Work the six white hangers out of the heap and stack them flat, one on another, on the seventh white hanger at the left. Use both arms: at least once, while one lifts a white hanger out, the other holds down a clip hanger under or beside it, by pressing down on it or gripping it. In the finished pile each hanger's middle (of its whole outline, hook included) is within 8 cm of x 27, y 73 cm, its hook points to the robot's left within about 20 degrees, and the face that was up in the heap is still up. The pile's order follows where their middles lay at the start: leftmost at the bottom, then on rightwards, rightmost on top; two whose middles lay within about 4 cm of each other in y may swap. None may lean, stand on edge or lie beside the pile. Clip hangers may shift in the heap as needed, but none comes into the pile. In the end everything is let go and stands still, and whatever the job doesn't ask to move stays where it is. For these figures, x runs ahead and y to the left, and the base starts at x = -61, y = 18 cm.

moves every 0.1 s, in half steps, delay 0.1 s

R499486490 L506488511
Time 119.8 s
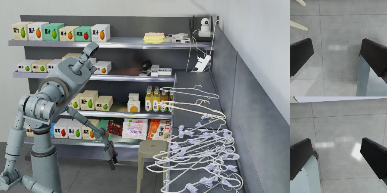C520 R433846598525597496485500401087e333733606 L442846809525597499488502401088e347726826 E500535

R500474484499498496500 L510476515500504502500
R500454468499496492500 L518458532503506504500
R496440456499496492500 L527446547503508506500
R496420438497494490500 L537428562503510506500
R494404428496492488500 L540414573503512508500
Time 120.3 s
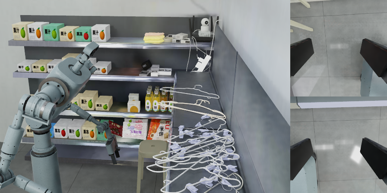C520 R433831588532595496489500401087e326727598 L447834821521598500483504402088e352723839 E500535

R493398422496494488500 L547408580503514508500
R491396422496494488500 L550408582505514505500
R493394422496492488500 L550406582505512505500
R494394424496492488500 L548406582505512507500
R496390428496492488500 L548406582505514507500
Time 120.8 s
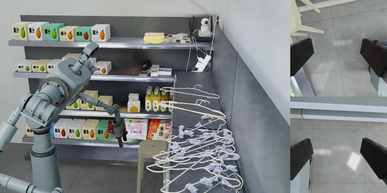C520 R432802567543590496495498400087e314712579 L460809844514599503472507404088e365715863 E500535

R497386434496492488500 L548404582505514507500
R504384441496492488500 L546400574505514507500
R503382447497490492500 L546396568505514505500
R508378455495490493500 L546390558505516505500e553456547
R515374460495492493500 L543386551503518506500e556458541
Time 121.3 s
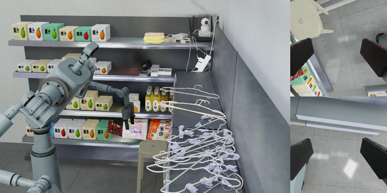C520 R434769553552585498504495400087e307692563 L472780865508600506459509409088e381701882 E500535

R517374474495492493500 L544380538503518504500
R519374479495490495500 L541376531503518504500
R522372487495490497500 L539372519502520502500
R527370492493490495500 L540370511502522502500
R533372502495490495500 L534372497500522502500
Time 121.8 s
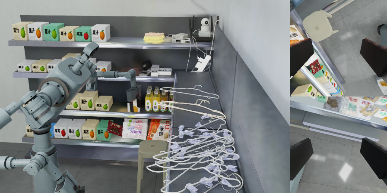C520 R439734549556583499513490401087e310678552 L483746872506600507443509418087e397687891 E500535

R533372508495492497500 L533368487500522500500
R536370511494490499500 L530368480500522498500
R536370515494490499500 L526370472500522498500
R542372525495488497500 L524372468500524500500
R545376532495488497500 L524370470502524500500
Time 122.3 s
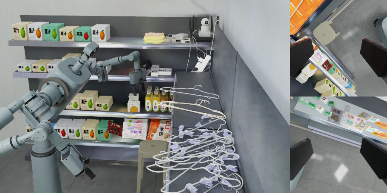C520 R447700554556583502523486404087e326667536 L491711866507600505427509432087e413665897 E500535

R549386550496488499500 L527374462502524500500
R555394565496486501500 L528378454500528500500
R560412581498484502488 L532388439502534500495
R563428592500484500488 L538400424502538500495
R560450603500484502484 L540424410502542502482
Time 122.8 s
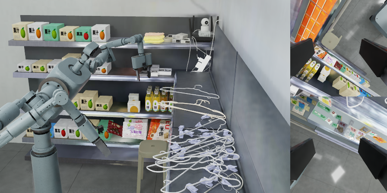C520 R462675574555583507535485407077e354644524 L500679850510599502411510456083e424626894 E500535

R562464611501486504487 L542444397504546501483
R560478615501486506486 L545464389506548501481
R558488617503486506489e606388524 L547480383504548501484
R558492617503486506486e606392538 L545490383502548502481
R558492615501486504488 L547492383502546502485
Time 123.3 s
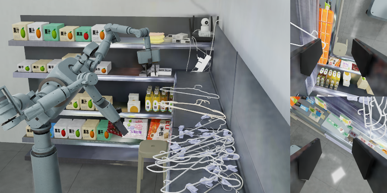C520 R478669605550585517547490412048e385617527 L514668819512599500401512501043e437591875 E500535

R558492615503488504486 L539496398504540501485
R556496615503488506489 L532496411502536502488
R550494600503488506489 L522498436500526502492
R544494585503490504492 L514500456502518502494
R533496562502494502494e550472542 L505502479502510502500
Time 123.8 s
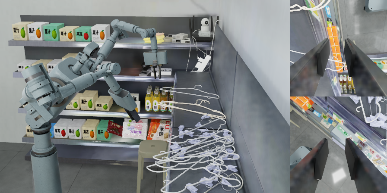C520 R492667634544587524557494418028e410602539 L523665797512599498405512530025e449584859 E500535

R522498545502496502495e533476534 L499506496
R513496520 L496506501
R504496501 L496504503
R504496497 L496504503
R504498497 L496504503
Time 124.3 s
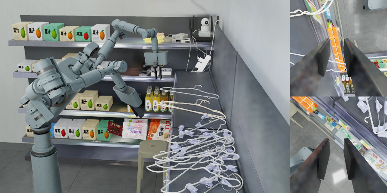C520 R494667640543587526558496419024e416598544 L523666796512599498406512531024e451583856 E500535

R504498497
R502496498
R502498500
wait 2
B503496498
B505492496
B508488495
B510485494
B511484493
B511484492
B511483492
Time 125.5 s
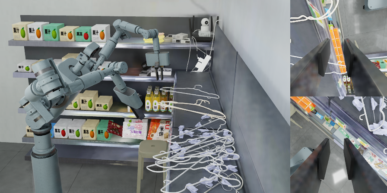C520 R495667634543587526557496418024e416598539 L526666790512599498406512533024e454583851 E500535

B511484492
B511483492
B511484492
B511484492
B511484492
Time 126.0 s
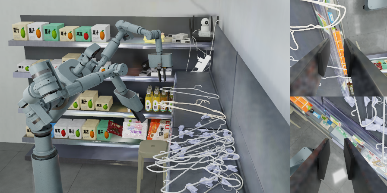C520 R496667625544587525555496417024e415598532 L530666780511599498407512534024e459583843 E500535

B511484492
B511483492
B511483492
B511483492
B511484492
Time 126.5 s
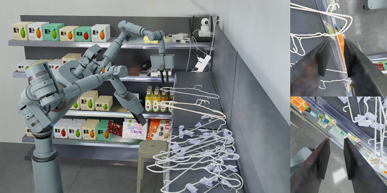C520 R497667617544587524554496416024e414598525 L534666771511599498407512536024e464583835 E500535

B511484492
B511484492
B511484492
B511484492
B511484492
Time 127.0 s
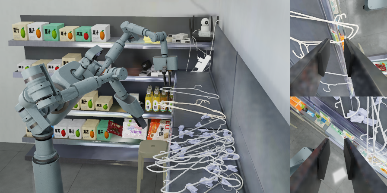C520 R498667608545587523552496415024e413598518 L537666762511599498408511538024e469583827 E500535

B511484492
B511484492
B511484492
B511484492
B511484492
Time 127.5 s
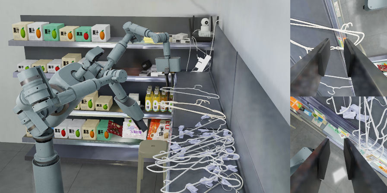C520 R498667600545587522551496414024e412598512 L541666753511599497409511540024e474583819 E500535

B511484492
B511484492
B511484491
B511484492
B511484492
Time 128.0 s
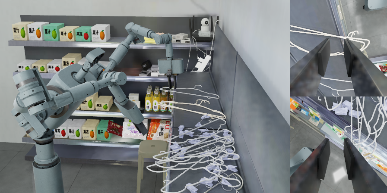C520 R499667591545587521549496413024e411598505 L544666743511599497410511541024e478583811 E500535

B511484492
B511483492
B511483492
B511483492
B511484492
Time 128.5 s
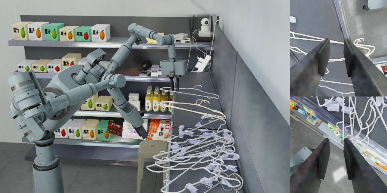C520 R499667582546587520547496412024e409598498 L547666734511599497410511543024e483583803 E500535

B511484492
B511484492
B511484492
B511484492
B511484492
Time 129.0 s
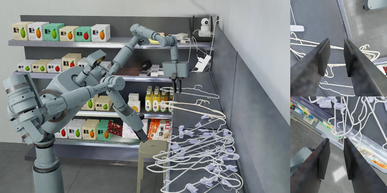C520 R499667574546587520546496411024e408598491 L550666724511599497411511545024e487583795 E500535

B511484492
B511484492
B511484492
B511484491
B511484492
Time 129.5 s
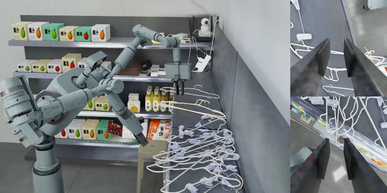C520 R499667565546587519544496410024e406598484 L553666715511599496412511546024e491583786 E500535

B511484492
B511484492
B511484492
B511484492
B512484492
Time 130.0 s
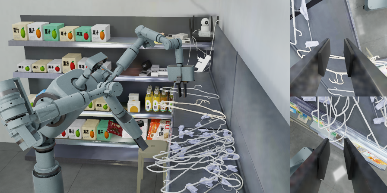C520 R498667557547587518542496409024e404598477 L555666705511599496413511548024e495583778 E500535

B512484492
B512484492
B511484492
B511484492
B511484492
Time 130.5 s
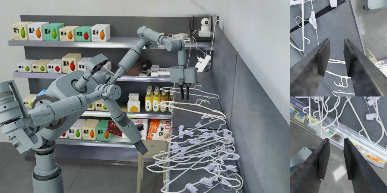C520 R498667548547587517540496409024e402598471 L558666695511599496414511550024e499583769 E500535

B511484492
B511484492
B511484492
B511484492
B511484492
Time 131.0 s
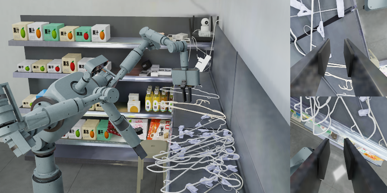C520 R497667540547587516539496408024e400598464 L560666686511599496415511551024e502583761 E500535

B509488494
B506492496
B503496498
hold
hold
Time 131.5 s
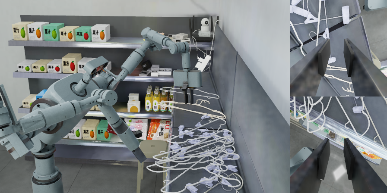C520 R497667535548587516538496407024e399598460 L561666680511599496415511552024e504583756 E501536

hold
E534525
E534525
E512509
hold
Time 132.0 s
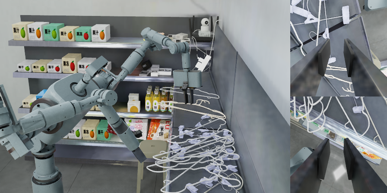C520 R497667535548587516538496407024e400598461 L561666680511599496415511552024e505583756 E507540

hold
R510502512500498500500 L501506489498502501500
R519504524498494501500 L504512478498506501500
R532508539498492501500 L506522463498512501500
R542512552500490500500 L507528452496514499500
R549514561500488500500 L508534440496518499500
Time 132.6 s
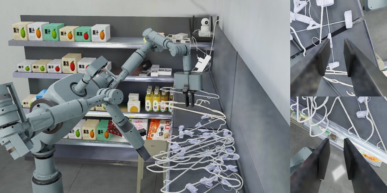C520 R503668543547587518543496410024e408597465 L562670673510599492420513558024e508585752 E507540

R552514564498488501500 L509540431496522499500
R552514564498488501500 L509538437496520499500
R552514564500488500500 L508534448498516501500
R550514567500488500500 L505524461498512501500
R550516567500488500500 L504518472498508501500
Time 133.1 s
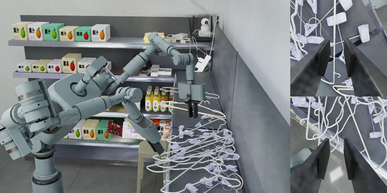C520 R518671560545587522552495415024e426599476 L564679657509599487431516571024e514588743 E507540

R550516565498488501500 L502508487
R552514564498488501500
R552514566500488500500
R550514567501488502500
R552514566501488502500
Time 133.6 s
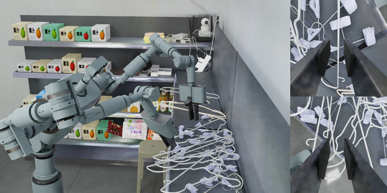C520 R532674577542587526562494422024e442603489 L565679656509599487432516572024e516589741 E507540

R552514566500488500500
R544514560500490500500
R538512552500490500500
R526508534500494500500
R517506522500498500500
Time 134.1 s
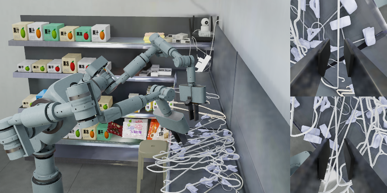C520 R544677591540587530569493427024e453609502 L565679656509599487432516572024e516589741 E507540

R507502510
hold
hold
hold
R508512506 L499516498
R515526510 L501530496
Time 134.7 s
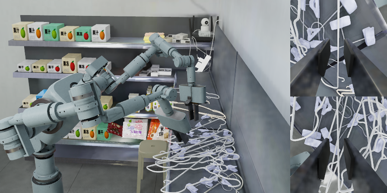C520 R545678593539587530569494428024e455611505 L565680655509599486432517572024e516590741 E507540

R521536517502498499500 L501542496
R526542519 L501550496500502500500
R521540515 L499546496
R514534513 L501538498
R511526509 L501528498
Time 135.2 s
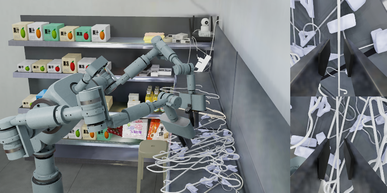C520 R551687597540586532570494428024e459616509 L566691653509599486433517573024e519593740 E507540

R509520508 L499522498
R504510505502500499476 L500514500502500499476
R500502500502500499476 L500504500502500499476
R499500498500500500493 L500500500500500500493
R500502500500500500495
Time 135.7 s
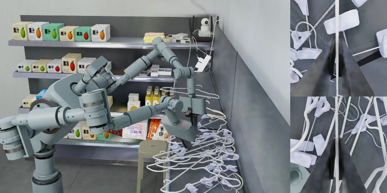C520 R552690598540586532570495428005e460618510 L566694653510599486433516572005e520594739 E507540

R500502500500500500495
R500500500500500500495
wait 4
R498484501
R498468499498500499495
R498454499496500495495 L499486502
R496442501496500493495 L498470507504500499496
R494448502 L496468522
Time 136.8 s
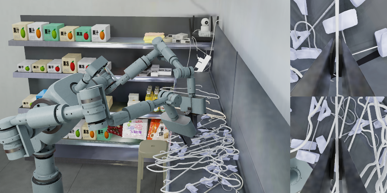C520 R551682598542586530570491429005e458614511 L565692655509599488433515573005e519594741 E507540

R496458501499500496495 L493472535503500497496
R500478500 L488484560
R500496500 L483496580
L481500591
L481498593
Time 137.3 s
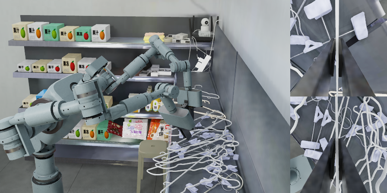C520 R550676597544585530569489429005e457610511 L561688671511599490433515573005e514595755 E507540

L481496593
L479496593
L485474585498494501496
L489454578498488501496
L492454559499490498496
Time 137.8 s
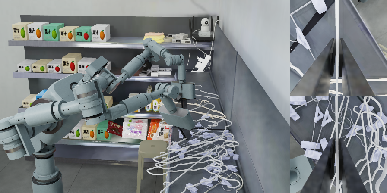C520 R550676598544585530569489428005e457610511 L557683696510599490430514570005e505602776 E507540

L496462543498492499496
L498480521e489516520
L501494502
hold
hold
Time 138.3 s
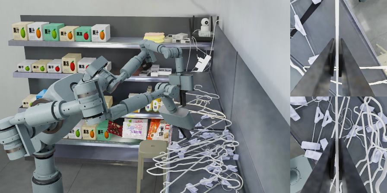C520 R550676598544585530569489429005e457610511 L556678702511599490428515568005e500605783 E507540

hold
hold
hold
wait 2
L502500514502494499495
L502500529500488500495
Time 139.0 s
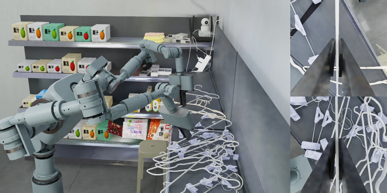C520 R550676598544585530569489429005e457610511 L556678703512599491427515566005e499607785 E507540

L501500548500480500495
L500502565500472500496
L502500580498464499496
L504498595498458499496
L505498596498454501496
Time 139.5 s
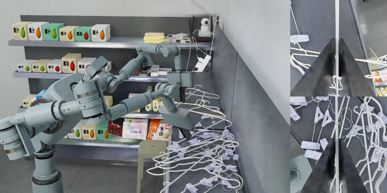C520 R550676598544585530569489429005e457610511 L557678723515599495410515541005e493617793 E507540

L505500598498450501496
L507502596498450501495
L509500591498450501496
L510500587499450498495
L511500582499452498495
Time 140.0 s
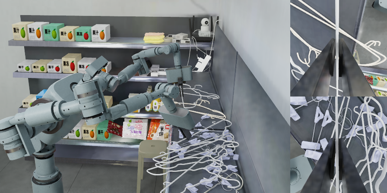C520 R550676598544585530569489429005e457610511 L558678749515599502401515494005e487632801 E507540

L512500578498452501496
L514500577498450501495
L513500575500450500495
L513500575500450500495
L513500573500452500495
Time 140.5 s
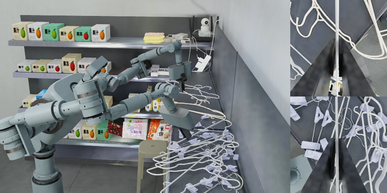C520 R550676598544585530569489429005e457610511 L562678771513599508415515449005e485639803 E507540

L513500575500450500495
L513500575500450500495
L511500576500452500495
L515504581500450500495
L519508588498450501495
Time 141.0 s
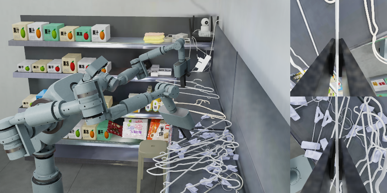C520 R550676598544585530569489429005e457610511 L566678792509599513449515415005e485640803 E507540

L523518595498460501495
L528526596500468500495
L523526579501478502495
L518524562501486502495
L512518540500492500495
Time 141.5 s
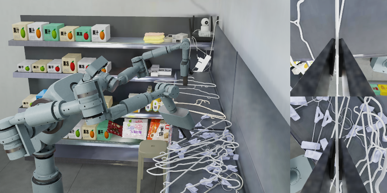C520 R550676598544585530569489429005e457610511 L572683815505599514475515404005e487637802 E507540

L507510523
L503504510
hold
hold
hold
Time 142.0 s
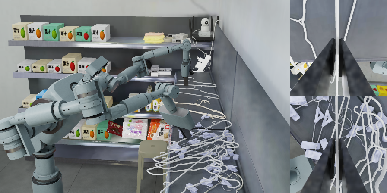C520 R550676598544585530569489429005e457610511 L573685817505599514476514404005e487636802 E507540

L501518496501498502495
L502534491
L500546492502498501495
L499552490
L498542492
L498530499
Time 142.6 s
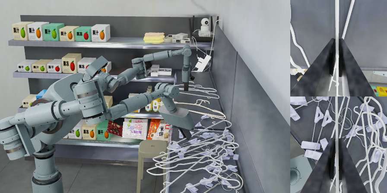C520 R550676598544585530569489429005e457610511 L574695815504599515477515404005e487639803 E507540

L498516501500498500514
L498504501500498500510
hold
hold
hold
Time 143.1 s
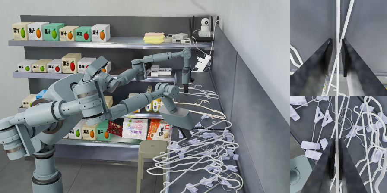C520 R550676598544585530569489429005e457610511 L573697815504599515477516404015e486640803 E507540

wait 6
L499486498
L501468496
L500448485500504500500
L500432477500508500500
L502438443500518500500
L501450410499526498500
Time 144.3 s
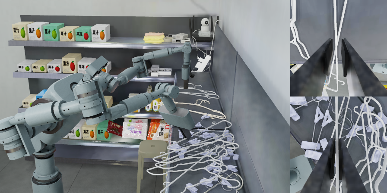C520 R550676598544585530569489429005e457610511 L573685809503599515471515406015e488635801 E507540

L500462390499534498500
L500468377500540500500
L499470373500540500500
L499470373500540500500
L498470376502540499500
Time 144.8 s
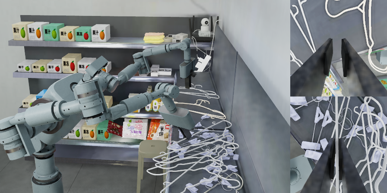C520 R550676598544585530569489429005e457610511 L572675775509599511440514422015e490626798 E507540

L498470376502540499500
L497472374500540500500
L497474374500540500500
L497476374500540500500
L497478374502540499500
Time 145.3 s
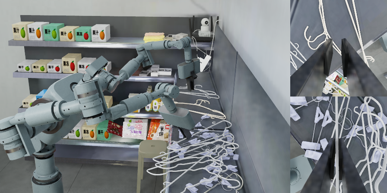C520 R550676598544585530569489429005e457610511 L572668741513599507415515450015e496610788 E507540

L499480373502540499500e526428437
L499482371500540500500e526434432
L497484372502540499500
L497488372502540499500
L497492372500540500500
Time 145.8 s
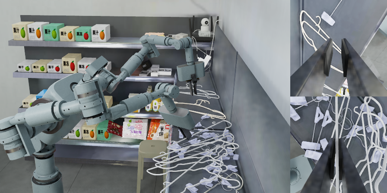C520 R551676598544585530569489429005e457610511 L571663705516599501402516487015e504595770 E507540

L497492372500540500500
L496496370502540499500
L498498370502540499500
L496500368500540500505
L496504368500540500505
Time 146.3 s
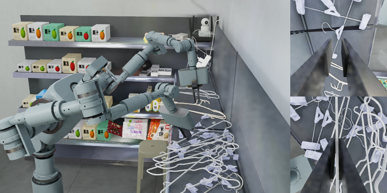C520 R551676598544585530569489429005e457610511 L571661669515599495405516525018e512588746 E507540

L496506370500540500500
L498506368500540500500
L497508372500540500500
L495510374500538500500
L495508393500532500500
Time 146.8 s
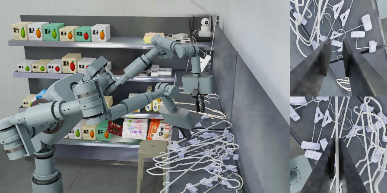C520 R551676598544585530569489429005e457610511 L570662635513599489421517559019e518588721 E507540

L495508410500526500500
L496506435502518499500
L498504455502514499500
L498502480500506500500e508514483
L499502496e506510500
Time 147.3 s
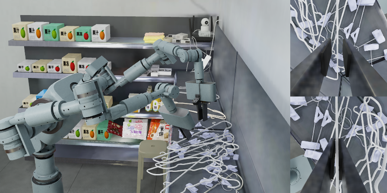C520 R550676598544585530569489428005e457610511 L569663619511599488432516572019e520592705 E507540

hold
hold
hold
L501514498
L503530497501500502500
L506544498501500504500
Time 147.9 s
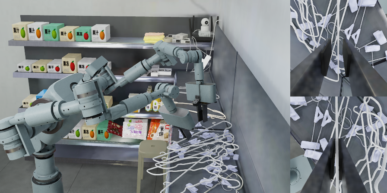C520 R550676598544585530569489428005e457610511 L569666618510599488432516572019e522594705 E507540

L505550496501500504500
L503546497
L503538497
L502528499
L502522499
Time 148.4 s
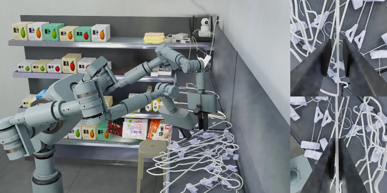C520 R550676598544585530569489428005e457610511 L571677617509599488432515572019e524598704 E507540

L502512499501500502480
L500504500501500502480
L500500500500500500495
hold
hold
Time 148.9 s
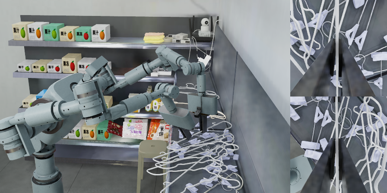C520 R551676598544585530569489428005e457610511 L571678617508599488431514571005e525599704 E507540

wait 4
R500500500500500500520
R500500500500500500520
R500500500500500500508
hold
hold
hold
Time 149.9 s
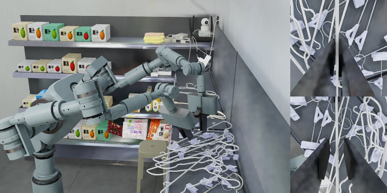C520 R551676598544585530569489428024e456609510 L571678617508599488431514571005e525599704 E507540

R497488497
R492476494
R487462491 L496490501
R482452488 L494478502
R479442485 L489472512
R477438484 L481472522499498498496
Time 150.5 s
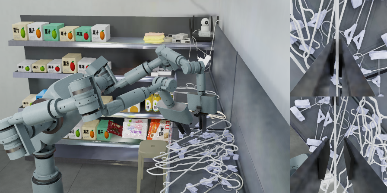C520 R546666595544585529569489429024e453605508 L570676618508599489432514572005e524598706 E507540

R479444485 L476486540501494498496
R483450486 L474498553501492498496
R489466491 L478500548501492496496
R492478494 L482500540501494498496
R497490497 L490500522
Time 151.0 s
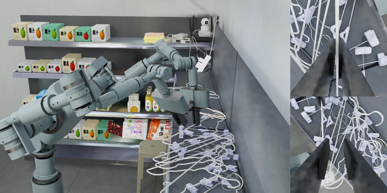C520 R542655591544585529569489428024e449599505 L563674629511599490428515568005e522593716 E507540

L500498506
hold
hold
R501500483499502502500 L496500516500494500496
R503502466497506505500 L492500531500490500496
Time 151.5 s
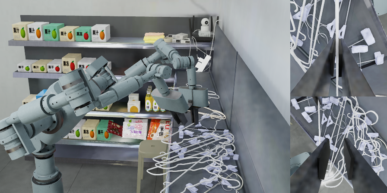C520 R542654590543585529569489428024e448599504 L562674631511599490426515566005e521592722 E507540

R508502440498510509494 L487500556500486500496
R508504419498512513494 L484500575500480500496
R511504407498514513494 L481498599500474500496
R512504403498514513495 L476498617501470502496
R511504401496514514493 L478496625501466502496
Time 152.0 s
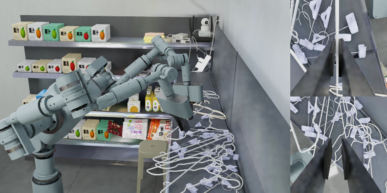C520 R544655568536591522561494421015e447599501 L557674654512599493414514549005e517591740 E507540

R511504401496514514494 L478498627500462500496
R512504403496514514500 L481498628500462500496
R513504401496514514500 L485498629501460502496
R513508407498514513500 L488500631501458502496
R511516416498514513500 L491500629501458502496e460556601
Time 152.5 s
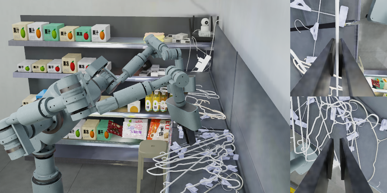C520 R547656541526596514551499414009e448601499 L553674689512599500402512513005e507597768 E507540

R508528441498510509490 L495500628499454502496e462566592
R505536465499506504490 L498502630499452502496
R501542481 L504502628500452500496
R502546491 L505504627501450502496
R499548496 L507504627501450502496
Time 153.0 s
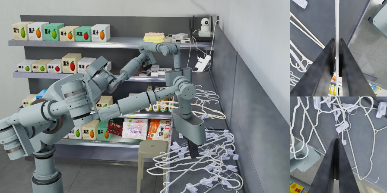C520 R548666532522597512547500412000e449606498 L552675726509599506406510468005e496614789 E507540

R499546498 L509504626500450500496
R499546498 L507504627499450502496
R498548501 L509504626499448502496
R498548501 L509506626501448502496
R499546498 L507506627501450502496
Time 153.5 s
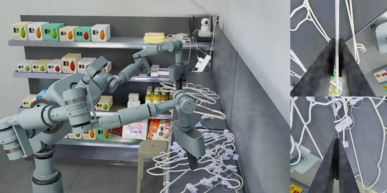C520 R548678532522597512547500412000e449611494 L555675761503599511433510427005e489630800 E507540

R499546498 L507504627501450502496
R500546500 L509504626501448502496
R498538501 L509508626501450502496
R498530499 L509512626501454502496
R499514498 L515530616500466500496
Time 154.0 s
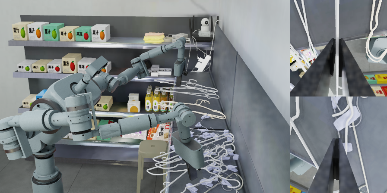C520 R548689532522597512547500412000e450615491 L557677797496599512474510404005e485639803 E507540

L517546610500474500496
L512554584501482502496
L509558560501490502496
L504554528
L497548505
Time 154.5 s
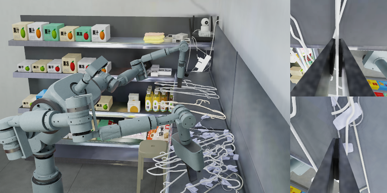C520 R548689532522597512547500412000e450616491 L561690817495599511488510401005e484643804 E507540

L498536501
L500528500
L500514500498500501514
L498504501498500501511
hold
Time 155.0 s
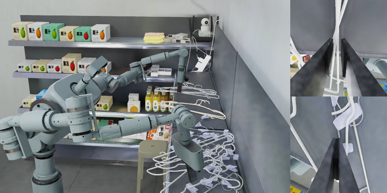C520 R548689532522597512547500412000e450616491 L561696817495599511488510401016e483646804 E507540

hold
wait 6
R501512502 L499482498
R501524502 L499466496
R500522500 L501446483502506499500
R500514500 L501430468502510499500
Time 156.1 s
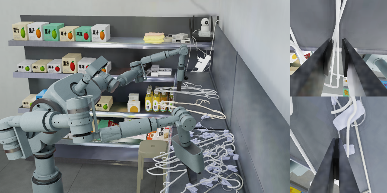C520 R548692532522597512547500412000e450617491 L560690816494599511487510401015e484644804 E507540

R500510500 L501446431499524498500
R500510500 L501468396499538498500
R500510500 L498482378502544499500
R498510501 L498488370502546499500
R498510501 L497490366499548498500
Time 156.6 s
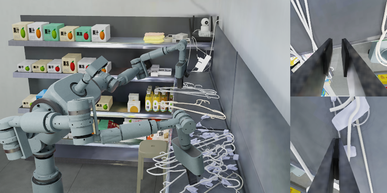C520 R548695532522597512547500412000e450618491 L560681788499599512454510412015e486638802 E507540

R500510500 L497490368499548498500
R499506498 L497490368502548499500
L496490368502548499500
L496492370502546499500
L498492370502546499500
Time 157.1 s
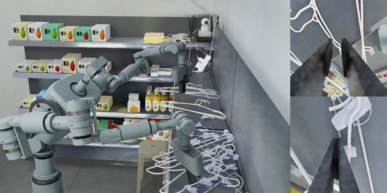C520 R548695532522597512547500412000e450619490 L560677750506599510420511440015e492624796 E507540

L497492368502548499500
L495494368502548499500e533414441
L495496368501548498500e535416432
L496496370503546497500
L499496367504546499500
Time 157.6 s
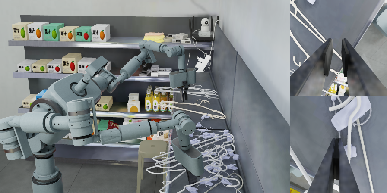C520 R548695532522597512547500412000e450619490 L559676713513599507403514482015e501604780 E507540

L496500368502548499500
L495502366502548499500
L497504366502546499500
L497504366502546499500
L495506366502548499500
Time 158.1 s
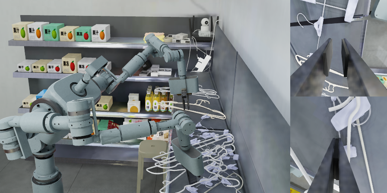C520 R548695532522597512547500412000e450619490 L558675676515599502405514528015e511592755 E507540

L494508364501548498504
L494508364502546499500
L494508364502546499500
L496510362502546499500
L495512366502546499500
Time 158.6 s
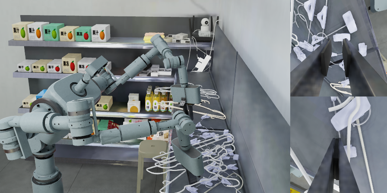C520 R548695532522597512547500412000e450619490 L557676639516599495427515567019e519590727 E507540

L494512369500546500500e522530396
L495510387500538500500e518532410
L495512402500532500500
L495508433500522500505
L495506454500514500505
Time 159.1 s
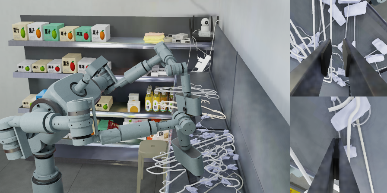C520 R548695532523597512547500411000e450619490 L556677611515598490454516587023e522595705 E507540

L500504477500508500500
L500504494
hold
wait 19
L502518499
L502534499
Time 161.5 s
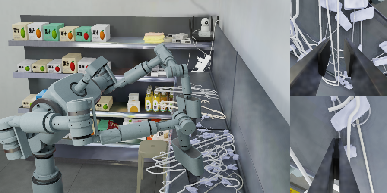C520 R548695532523597512547500411000e450619490 L556678608514598489457516589024e523597700 E507540

L504546499501500504500
L506552498
L506548498
L506538498
L503530497
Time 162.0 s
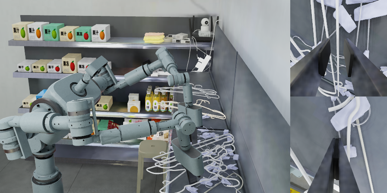C520 R548695532523597512547500411000e450619490 L557689607513599489457515589024e525601699 E507540

L501524498
L502514499500498500476
L500506500501498502476
L500504500501500502493
L500504500
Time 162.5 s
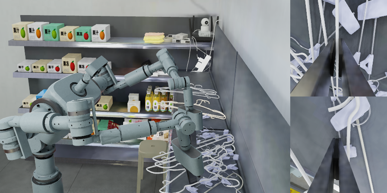C520 R548695532523597512547500411000e450619490 L558692607512599489456515589005e526603699 E507540

hold
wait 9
L496490501
L492476502
L489464512498498501496
L485458519
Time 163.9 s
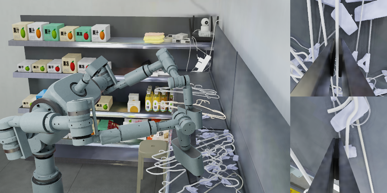C520 R548695532523597512547500411000e450619490 L556689608512599489456515588005e525601701 E507540

L478456538497494505496
L473454551496492507496
L480462547497494505496
L484470538499494502496
L491486519
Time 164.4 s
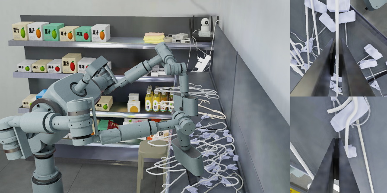C520 R548695532523597512547500411000e450619490 L550678619509599488450515585005e524596712 E507540

L499498504
hold
hold
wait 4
L499502517501496502496
L499502534501490502496
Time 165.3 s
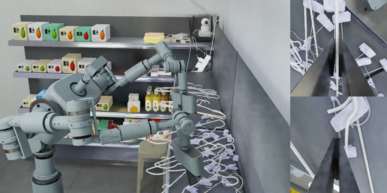C520 R548695532523597512547500411000e450619490 L550677621508599488449515585005e523594717 E507540

L501502560498482501496
L499502584498476501496
L500500608500470500496
L501500627500466500496
L503500634501462502496
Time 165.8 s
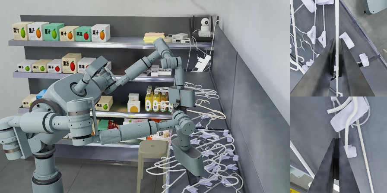C520 R548695532523597512547500411000e450619490 L549677646511599490430515569005e519594738 E507540

L502500637501460502496
L504500636498458501496
L506500636498456501496
R500504500 L509500633499454502496
R500504500 L511500632499452502496
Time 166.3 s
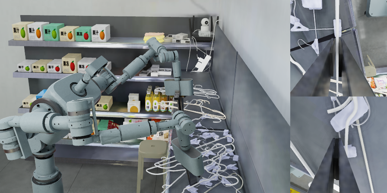C520 R548695532523597512546500411000e450619490 L551677683513599495407514534005e510601768 E507540

R500504500 L511500634500452500496
R500504500 L513500633500450500496e458570585
R500488500 L517500632498448501496e459574576
R499472498 L519502630496448501496
R498456501 L519500632499446502496
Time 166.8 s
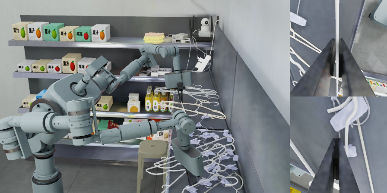C520 R548693531521597511546500411000e449617489 L554676720513599502402513487005e498617789 E507540

R496438501499498498500 L519500632499446502496
R482456509502488487514 L519500630498448501496
R468478518507480479508 L517502630498448501496
R457494516508476477500 L518500630500446500496
R456502514509476474500 L518500630499446502496
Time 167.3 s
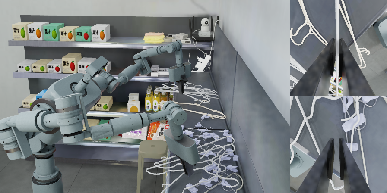C520 R542684536533593519558497418006e440614480 L559676758510599508422512439005e489632800 E507540

R452506514510476476511 L518500630499448502496
R452506514507476475511 L518502630500448500496
R458506514506480477508 L518504630500448500496
R464506512507482481505 L518506630499448502496
R477506507505488488500 L525524624499460502496
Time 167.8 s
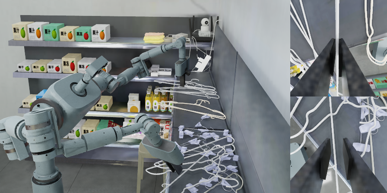C520 R531684541547581534572487432022e425618464 L564676794504599510461511409005e486638802 E507540

R484506501503494495500 L530542618500470500496
R494502500 L522552591500480500496
L517556568501488502496
L508556535501494502496
L500554508
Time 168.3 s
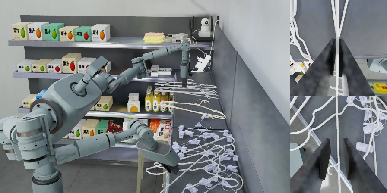C520 R529684541548580537574486434022e421621461 L570689816502599511477511403005e487639802 E507540

L500540500
L498528501
L498516501500500500514
L498506501500500500511
hold
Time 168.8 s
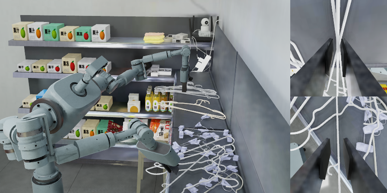C520 R529684541548580537574486434022e421621461 L570695816502599511477511403016e486642803 E507540

hold
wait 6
L499484498
L501466498
L501448483500504500500
L502432470500508500500
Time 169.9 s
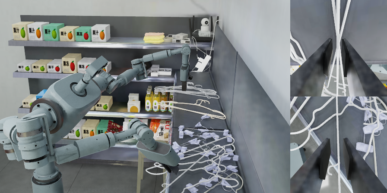C520 R529684541548580537574486434022e421621461 L570689815501599511476511403015e486640802 E507540

L504448432502522499500
L504470397502534499500
L503484379502540499500
L503490370502544499500
L502492366502546499500
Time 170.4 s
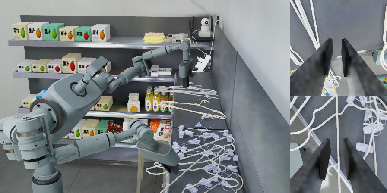C520 R529684541548580537574486434022e421621461 L570680788505599511448512415015e489634800 E507540

L502492368502546499500
L500492369502544499500
L500492369502544499500
L500492369502546499500
L502492366504544499500
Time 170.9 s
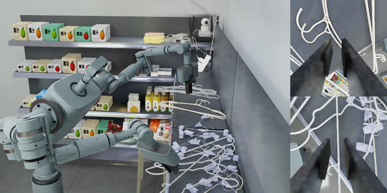C520 R529684541548580537574486434022e421621461 L571678751511599508417514445015e495623793 E507540

L502496368504544499500e535428448
L500496367502546499500e536428442
L498496370502544501500
L502494368504544499500
L502500366504544499500
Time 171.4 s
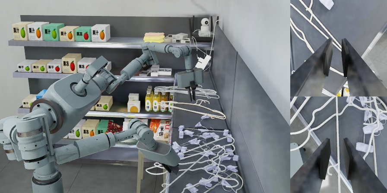C520 R529684541548580537574486434022e421621461 L571676714515599505402515485015e505607777 E507540

L500500367504544499500
L500502367504544499500
L500502367502546501500
L500504367502546501500
L500506367502544499500
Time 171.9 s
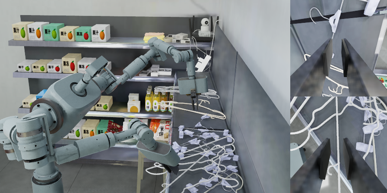C520 R529684541548580537574486434022e421621461 L571676678516599500405516529015e516597753 E507540

L499506365502544499504
L501506365504544499500
L499508365504544499500
L497510366502544499500
L498510368502542499500
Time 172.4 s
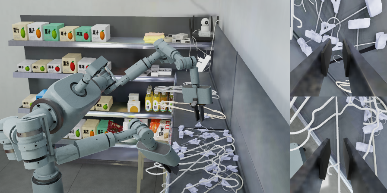C520 R529684541548580537574486434022e421621461 L572677641516599495426516566019e523596725 E507540

L498508370502542499500
L497508388502536499500
L498508405502528499500
L497506432500520500505
L498504455500514500500
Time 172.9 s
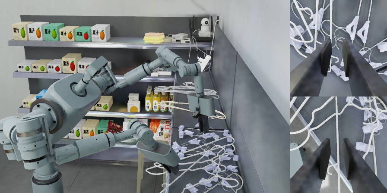C520 R529684540548580536573486434022e421621461 L571679613515598491450515585023e525600701 E507540

L500504477501508502500
L500502494
L500502500
hold
hold
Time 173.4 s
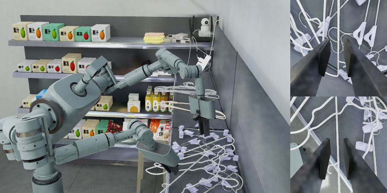C520 R529684540548580536573486434022e422621461 L571679610514599491453515587024e525602696 E507540

R508510506501498504500 L500514500
R516520512500498506500 L502530499
R521528517500498506500 L504542499
R524532518502498508500 L503550497
R520530517 L502546499
R517526514 L504538499
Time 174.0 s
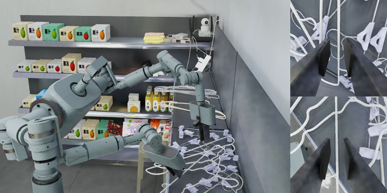C520 R534691544543582538575491435022e428624465 L572689609514599490453515587024e526606696 E507540

R512522511 L504528499
R509518508 L502522499
R503510503501500502477 L500512500500500500476
R501504502501500502477 L500504500500500500476
R501502502500500500494 L500500500500500500493
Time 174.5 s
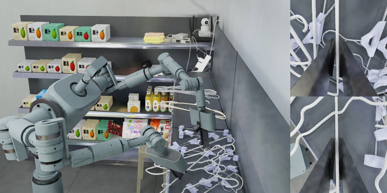C520 R536694546543582538575491435005e431626466 L573693609514599490453515587005e527608696 E507540

R500500500500500500495
R500500500500500500495
R500500500500500500495
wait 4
R498486501499500498495
R498470501
R496452499496500495495 L499488502499500502496
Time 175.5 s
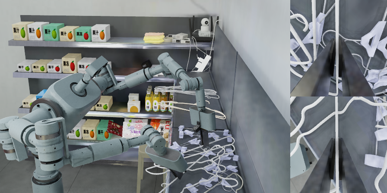C520 R536692546543582538576491435005e430624466 L573693609514599490453515587005e528608697 E507540

R496442499496500493495 L495476506496500507496
R496450501 L490474522496500507496
R496460501499500496495 L485476534495500506496
R500478500 L474486553
R500496500 L466496570
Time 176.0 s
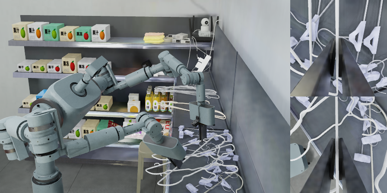C520 R535680546547581536575486435005e428619466 L568689617508599488452515587005e528606707 E507540

L462498578
L461498580
L463498579
L463498579
L461494582
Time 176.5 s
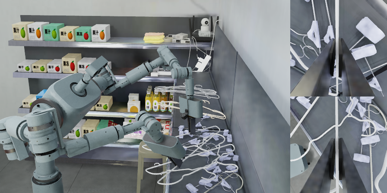C520 R535680546547581536575486435005e428619466 L558689638508599488453515587005e526603730 E507540

L465488581
L473472574500494500496
L481458570500490500496
L486460554498492501496
L493468540498494501496
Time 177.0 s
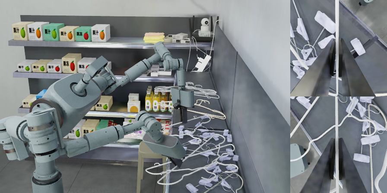C520 R535680546546581536575486435005e428619466 L551681657509599488448515584005e521602748 E507540

L496484522
L499496504
hold
hold
L499498517500492500496
L497498534500486500496
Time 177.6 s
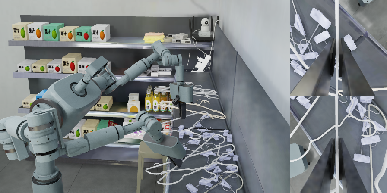C520 R535680546546581536575486435005e428619466 L550679661509599488445515582005e518602756 E507540

L497498561500478500496
L495496583500470500496
L494494608498460501496
L493494627498452501496
L495494633498450501496
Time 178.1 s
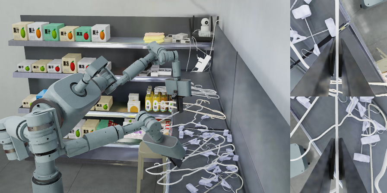C520 R535680546546581536575486435005e428619466 L549678686512599491421515560005e509608773 E507540

L496494630498448501496
L497494626498446499496
L497494621498446499496
L500496616496446501496
L503498612496446501496
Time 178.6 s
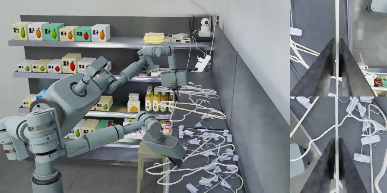C520 R535680546546581536575486435005e428619466 L548676721515599498402515512005e495624794 E507540

L503498605498446501496
L504496601498448501496
L503498599498448501496
L506498600498446501496
L506498600498446501496
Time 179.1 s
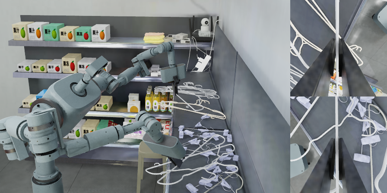C520 R535680546546581536575486435005e428619466 L549676750513599504409514461005e486638802 E507540

L503498599498448501496
L504498601498448501496
L505498598498446501496
L503498599498446501496
L504498601498448501496
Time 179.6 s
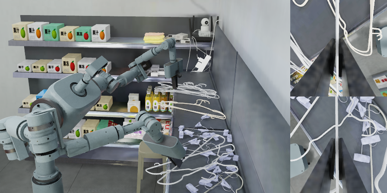C520 R535680546546581536575486435005e428619466 L550675778509599509440513421005e481647805 E507540

L505500603498446501496
L505502603500446500496
L513522609500456500495
L521540617498466501495
L517552597498476501495
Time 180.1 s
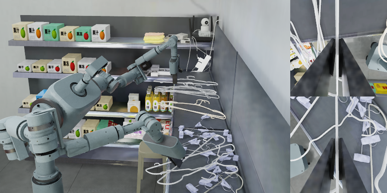C520 R535680546546581536575486435005e428619466 L553678808506599511481512403005e479651806 E507540

L515558573501486502495
L506556536501494502495
L498554507
L498542501
L498530501
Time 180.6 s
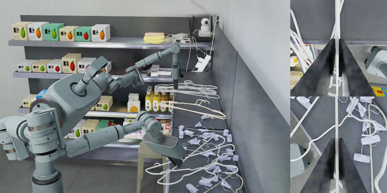C520 R535680547546581536575486435005e428619466 L555692817504599511487512402005e476656806 E507540

L498514501500500500514
L498504501500500500510
hold
hold
hold
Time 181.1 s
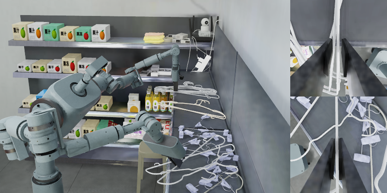C520 R535680546546581536575486435005e428619466 L555694817504599511487512402015e476656806 E507540

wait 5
L499482498
L499466498
L501446483500504500500
L501432466500510500500
L502448429501524498500
L503472393503536497500
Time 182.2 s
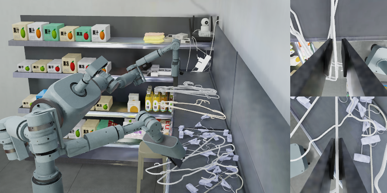C520 R535680547546581536575486435005e428619466 L555681809506599511478512403015e479651806 E507540

L502486375504544499500
L499492367504546499500
L497494366504546499500
L497496368504546499500
L499496365504546499500
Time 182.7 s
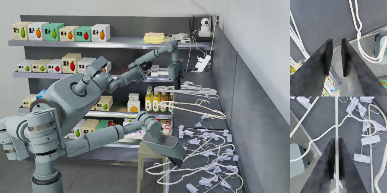C520 R535680547546581536575486435005e428619466 L555678773512599510440516422015e483644804 E507540

L499494365504546499500
L499494365506546498500
L497496366506546498500
L497496368506546498500
L497498368504546499500
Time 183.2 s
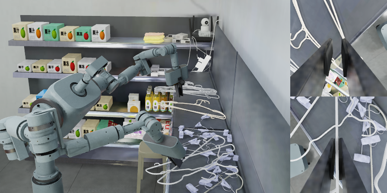C520 R535680547546581536575486435005e428619466 L555677735518598507413520455015e493627796 E507540

L497500368504546499500
L497500368506546498500
L497500366506546498500e550416419
L498500363506546498500
L499502367506546498500
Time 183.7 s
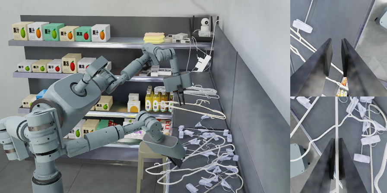C520 R535680547546581536575486435005e428619466 L554677698521598502402521498015e506607777 E507540

L497506366504546499500
L497506366504544499500
L497508366506544498500
L496508364506546498500
L496508362504546499500
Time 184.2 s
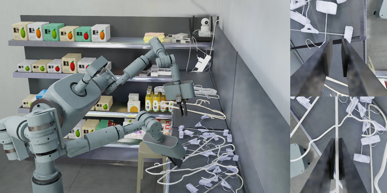C520 R535680546546581536575486435005e428619466 L553678661523597496412522541015e517596749 E507540

L496510364504546499505
L496512364504546499505
L496512364504544499500
L494514364504544499500
L494514364504544499500
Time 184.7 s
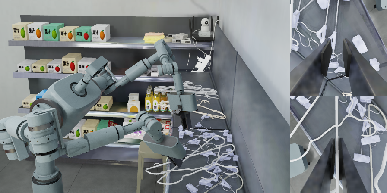C520 R535680546546581536575486435005e428619466 L553681624521597490438521575019e523596718 E507540

L495512366504544499500
L494512385502536499500
L495510404502530499500
L497508432502522499500
L497506453502514499500
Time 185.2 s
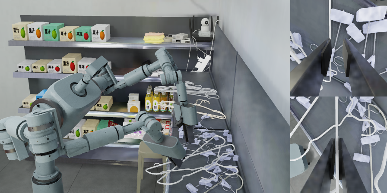C520 R535680546547581536575486435005e428619466 L552683595518597485465520592019e524601694 E507540

L498504478500508500500
L496502495
hold
hold
hold
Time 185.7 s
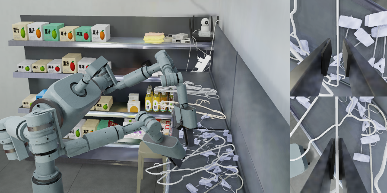C520 R535680546547581536575486435005e428619466 L552683592517597485469520593019e523603689 E507540

L504514499
L507526496
L507540496
L507548496
L507544496
L505536496
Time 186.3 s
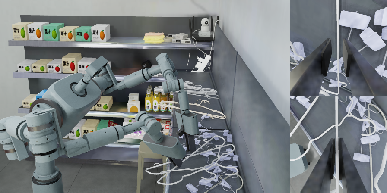C520 R535680546547581536575486435005e428619466 L554693591517597484469520593019e525607688 E507540

L503526497
L501522498
L502512499502498499480
L501504502502498499480
L500500500500500500495
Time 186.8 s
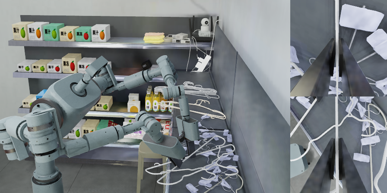C520 R535680546547581536575486435005e428619466 L554697590518597485469520593005e525609687 E507540

hold
hold
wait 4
L499486502499500504496
L499472504501500510496
L500464506501502512496
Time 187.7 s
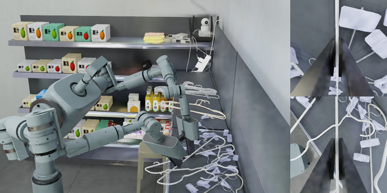C520 R535680546547581536575486435005e428619466 L554695591514598486467518593005e525609688 E507540

L498458509500500515496
L493468525499500511496
L490482545
L486492567
L484498582
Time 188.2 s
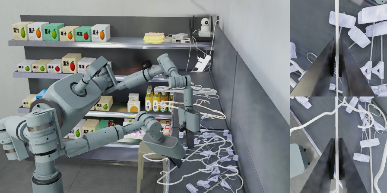C520 R535680546547581536575486435005e428619466 L552689601506599486467515593005e527608696 E507540

L482498589
L484498588
L482498589
L482498590
L484494588501498502496
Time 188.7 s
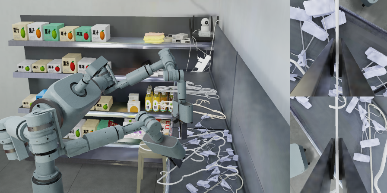C520 R535680546547581536575486435005e428619466 L547689625506599486467515593005e528605720 E507540

L484492588
L485476579500496500496
L488460574500490500496
L494462558498490499496
L496470543498494499496
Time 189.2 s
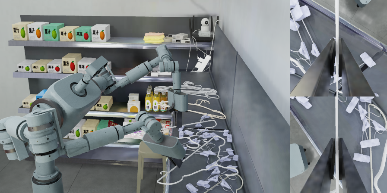C520 R535680546546581536575486435005e428619466 L543682645507599487462515591005e525604739 E507540

L498484521
L501494504
hold
hold
R500498515 L502500516500494500496
R500498529 L505498532500488500496
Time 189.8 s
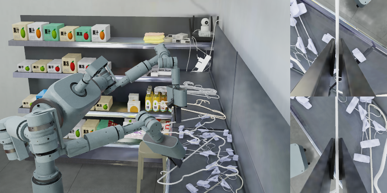C520 R535680547546581536575486435005e429618467 L543680649507599486459515590005e523604747 E507540

R501498548499500502496 L508494558500480500496
R501498560 L512494578500472500496
R501498568499498504496 L517492601500464500496
R502498566 L520490619500458500496
R502498566 L520490627498454501496
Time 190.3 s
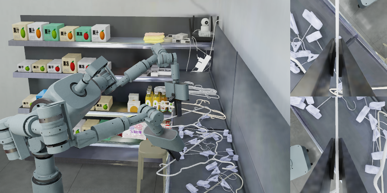C520 R535680563544582536575488435005e436615475 L546678672510599490435515574005e516608763 E507540

R500498565499500502496 L521490631498450501496
R500498566 L521492629500448500496
R501498568499500502496 L519492626500448500496
R500498565499500504496 L520494621498448499496
R501498560 L519494615498448499496
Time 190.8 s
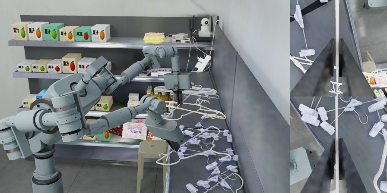C520 R535679580542584535575490435005e444611486 L552676707515599496407515534005e504618785 E507540

R500498544 L516496612500448500496
R499498527 L514498608500448500496
R499500513 L517496603498450501496
L517498601498450501496
L515498604499448498496
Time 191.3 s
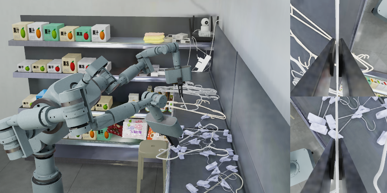C520 R535679587542584535575490435005e448610491 L556675737515599503402515485005e494629796 E507540

L515498604500448500496
L515498602500448500496
L517498601498448501496
L517498603498450501496
L515498602500450500496
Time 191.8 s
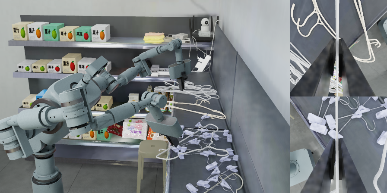C520 R535679586542584535575490435005e448610491 L561674766512599510422515440005e488636801 E507540

L515498602500448500496
L515498602500448500496
L516502606500448500496
L517504610500450500496
L515524612500460500496
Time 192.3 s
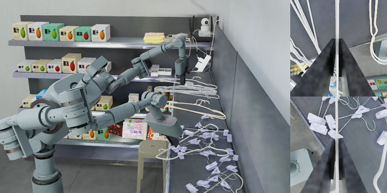C520 R535679586542584535575490435005e448610491 L565674796505599514460515409005e486639802 E507540

L515542610500470500496
L511552588500480500496
L506558563500488500496
L501556533
L498550507
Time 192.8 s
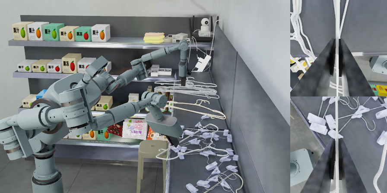C520 R535679587542584535575490435005e448610491 L568687817504599515477515404005e485642803 E507540

L498538501
L500526500
L500512500500500500514
L498504501500500500511
hold
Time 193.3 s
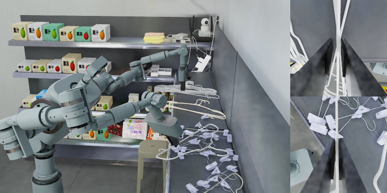C520 R535679587542584535575490435005e448610491 L568693816504599515477515404016e483645804 E507540

hold
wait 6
L499482498
L501466498
L501446483500504500500
L499430469500508500500
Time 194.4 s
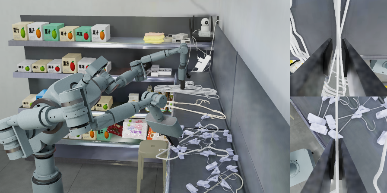C520 R535679587542584535575490435005e448610491 L567687815503599515477515404016e484643803 E507540

L499442432500520500500
L496460397500530500500
L493470379500534500500
L494478371500538500500
L494480369500538500500
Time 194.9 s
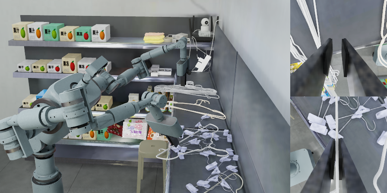C520 R535679587542584535575490435005e448610491 L565676788506599513451514414016e488637801 E507540

L491480367500538500500
L491480367500538500500
L492480369500538500500
L491480367501540502500
L491480367502538501500
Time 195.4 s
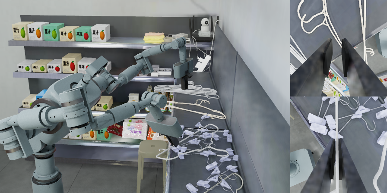C520 R535679587542584535575490435005e448610491 L563670751510599509424513437016e494626795 E507540

L491482365502538499500
L491486367500540500500e531426449
L491488365500540500500e531424441
L490486370502538499500
L489490368502538501500
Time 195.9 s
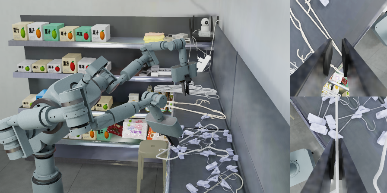C520 R535679587541584535575490435005e448610491 L561666714513599505406514469016e504609780 E507540

L491492365501538502500
L491494365500538500500
L489496366500538500500
L489498366500538500500
L491500365502538499500
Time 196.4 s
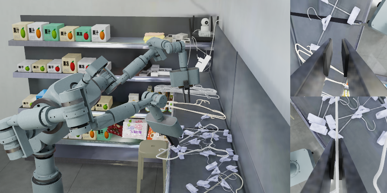C520 R535679587542584535575490435005e448610491 L558665677513599499401513505016e514597757 E507540

L491502365502538501500
L490504363501538502500
L488506364500538500505
L488508364500538500505
L489508366501538502500
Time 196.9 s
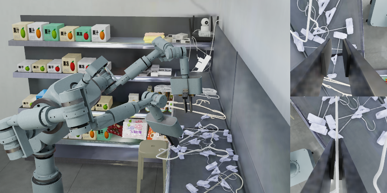C520 R535679587542584535575490435005e448610491 L556665641512599495410513541020e520593728 E507540

L489508368500536500500
L489508387500530500500
L490506405502526501500
L493504431500518500500
L495504454500512500500
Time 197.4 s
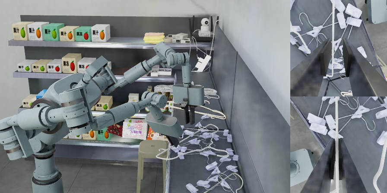C520 R535679586542584535575490435005e448610491 L553667612510599492424513563020e522594703 E507540

L498502480500506500500
L498502494
hold
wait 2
L499514498
L501530496501500502500
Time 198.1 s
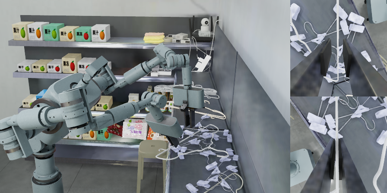C520 R535679586542584535575490435005e447610491 L553668609509599492426513566020e522596699 E507540

L501542498
L501550496502500501500
L501544498
L501536498
L502528499
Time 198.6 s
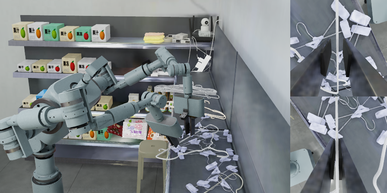C520 R535679586542584535575490435005e447610491 L553678607508599492426511566020e524600697 E507540

L502522499
L500512500501500502479
L501504502501500502479
L500500500500500500495
hold
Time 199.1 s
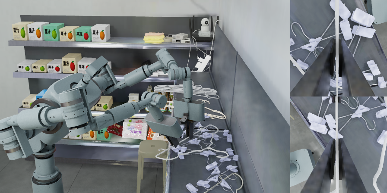C520 R535679586542584535575490435005e447610491 L553681607508599493425511566005e525602697 E507540

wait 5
R502500499501500502520
R502500499501500502520
R501500502500500500508
hold
hold
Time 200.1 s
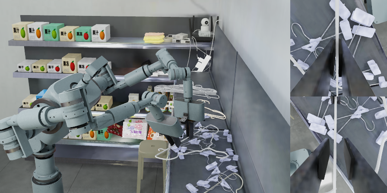C520 R535679586542584535575490435024e447610491 L553681607508599493426511566005e525602697 E507540

hold
R495486497
R491474492
R483460486 L498490501
R479452483 L494478502
R466446475500500500516 L487474512499498498496
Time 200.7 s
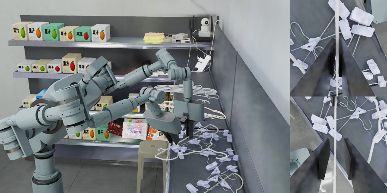C520 R532671584541584535575490435024e443606488 L553680608507600493426510566005e525601699 E507540

R453444466500500500516 L481472522
R447444461499500498520 L476486538497496497496
R443442460499500498516 L475502551496492495496
R452450464500500500513 L477506550499492496496
R463460471500500500510 L482504540497494497496
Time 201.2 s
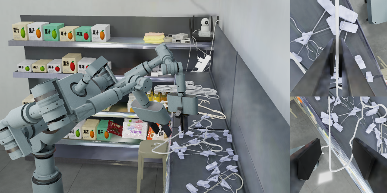C520 R518657574541584535575490435063e432600480 L546678618511599492423514562005e524597709 E507540

R476474482500500500506 L490502522
R487484489 L500498506
R493492496
hold
hold
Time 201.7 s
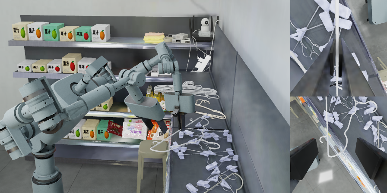C520 R514653571541584535575490435069e428598477 L545678621512599491422515561005e524596714 E507540

hold
L501500516500496500496
L501498533500492500496
L503496562500484500496
L503496582500480500496
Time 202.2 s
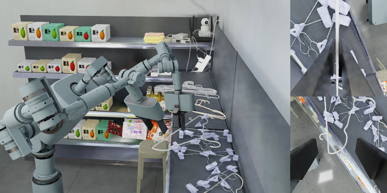C520 R514653571541584535575490435069e428598477 L546677627512599491418515555005e523596722 E507540

L506494607500474500496
L509492624500468500496
L509490633498466501496
L508492635498464501496
L510492637498462501496
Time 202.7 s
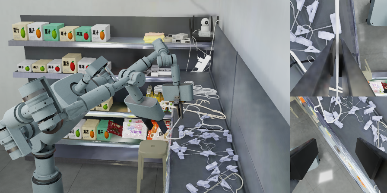C520 R514653571541584535575490435069e427598477 L547676661514599496405515528005e518598749 E507540

L510492635498462501496
L510494635498460501496
L510494635498458501496
L510494635498458501496
L510496635498456501496
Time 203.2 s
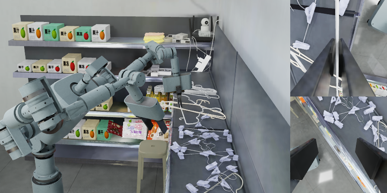C520 R514653571541584535575490435069e428598477 L550674698514599501402514490005e507608776 E507540

L509496633498454501496
L511496632498454501496
L511498632498454501496
L511498632498454501496
L511498632498454499496
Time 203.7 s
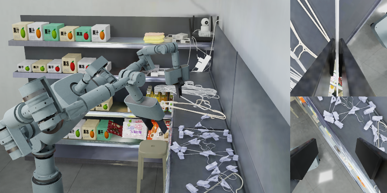C520 R514653571541584535575490435069e428598477 L553673735512599507415514449005e494625794 E507540

L511498632498452499496
L511498632498452501496
L511500634498452501496
L513498632498452501496
L510498630498454501496
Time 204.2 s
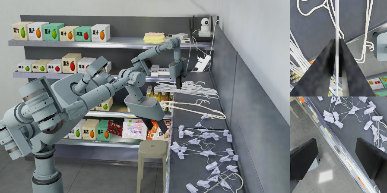C520 R514653571541584535575490435069e428598477 L556673773508599511447514416005e486638802 E507540

L511500632498454501496
L511504632498454501496
L515524625498466501495
L520542619498474501495
L516552593500482500495
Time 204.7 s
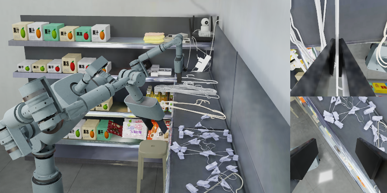C520 R514653571541584535575490435069e428598477 L561676808505599512481512403005e483644804 E507540

L512556569500490500495
L504556534
L498554507
L498540501
L498526501
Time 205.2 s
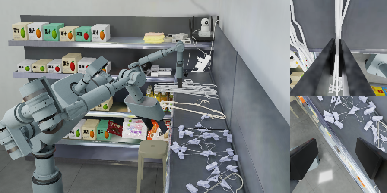C520 R514653572541584535575490435069e428598477 L562690817504599512485512402005e481648805 E507540

L498514501501500502514
L500504500501500502510
hold
hold
hold
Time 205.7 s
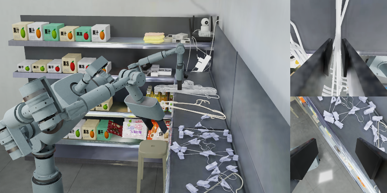C520 R514653572541584535575490435069e428598477 L562691817503599512485512402015e481648805 E507540

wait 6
L499484498
L499466498
L496440493
L491422490
L476412482499500498525
L462406476499500498525
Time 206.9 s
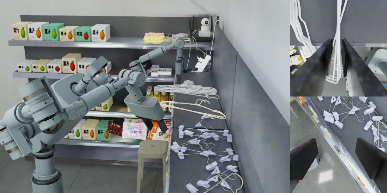C520 R514653572541584535575490435069e428598477 L558676815502599512486512402031e483644804 E507540

L459414474499500498530
L459424474499500498521
L470444482499500498514
L480460487501500498509
L490480493
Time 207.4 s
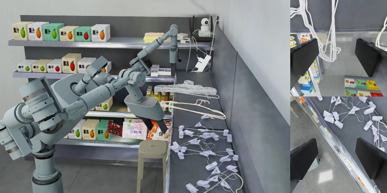C520 R514653572541584535575490435069e428598477 L548658809502599512486512402069e484640803 E507540

L499494498
hold
hold
hold
hold
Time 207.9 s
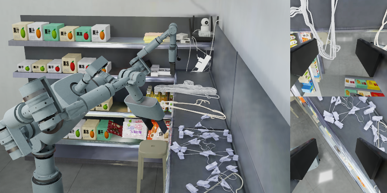C520 R514653572541584535575490435069e428598477 L548657809503599512486513402069e484639803 E507540

hold
hold
hold
hold
hold
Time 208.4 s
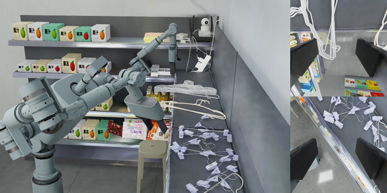C520 R514653572541584535575490435069e428598477 L548657809503599512486513402069e484639803 E507540

hold
hold
hold
hold
hold
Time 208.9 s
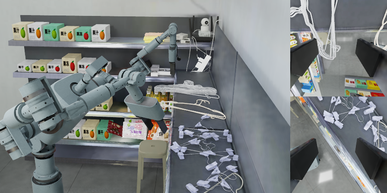C520 R514653572541584535575490435069e428598477 L548657809503599512486513402069e484639803 E507540

done
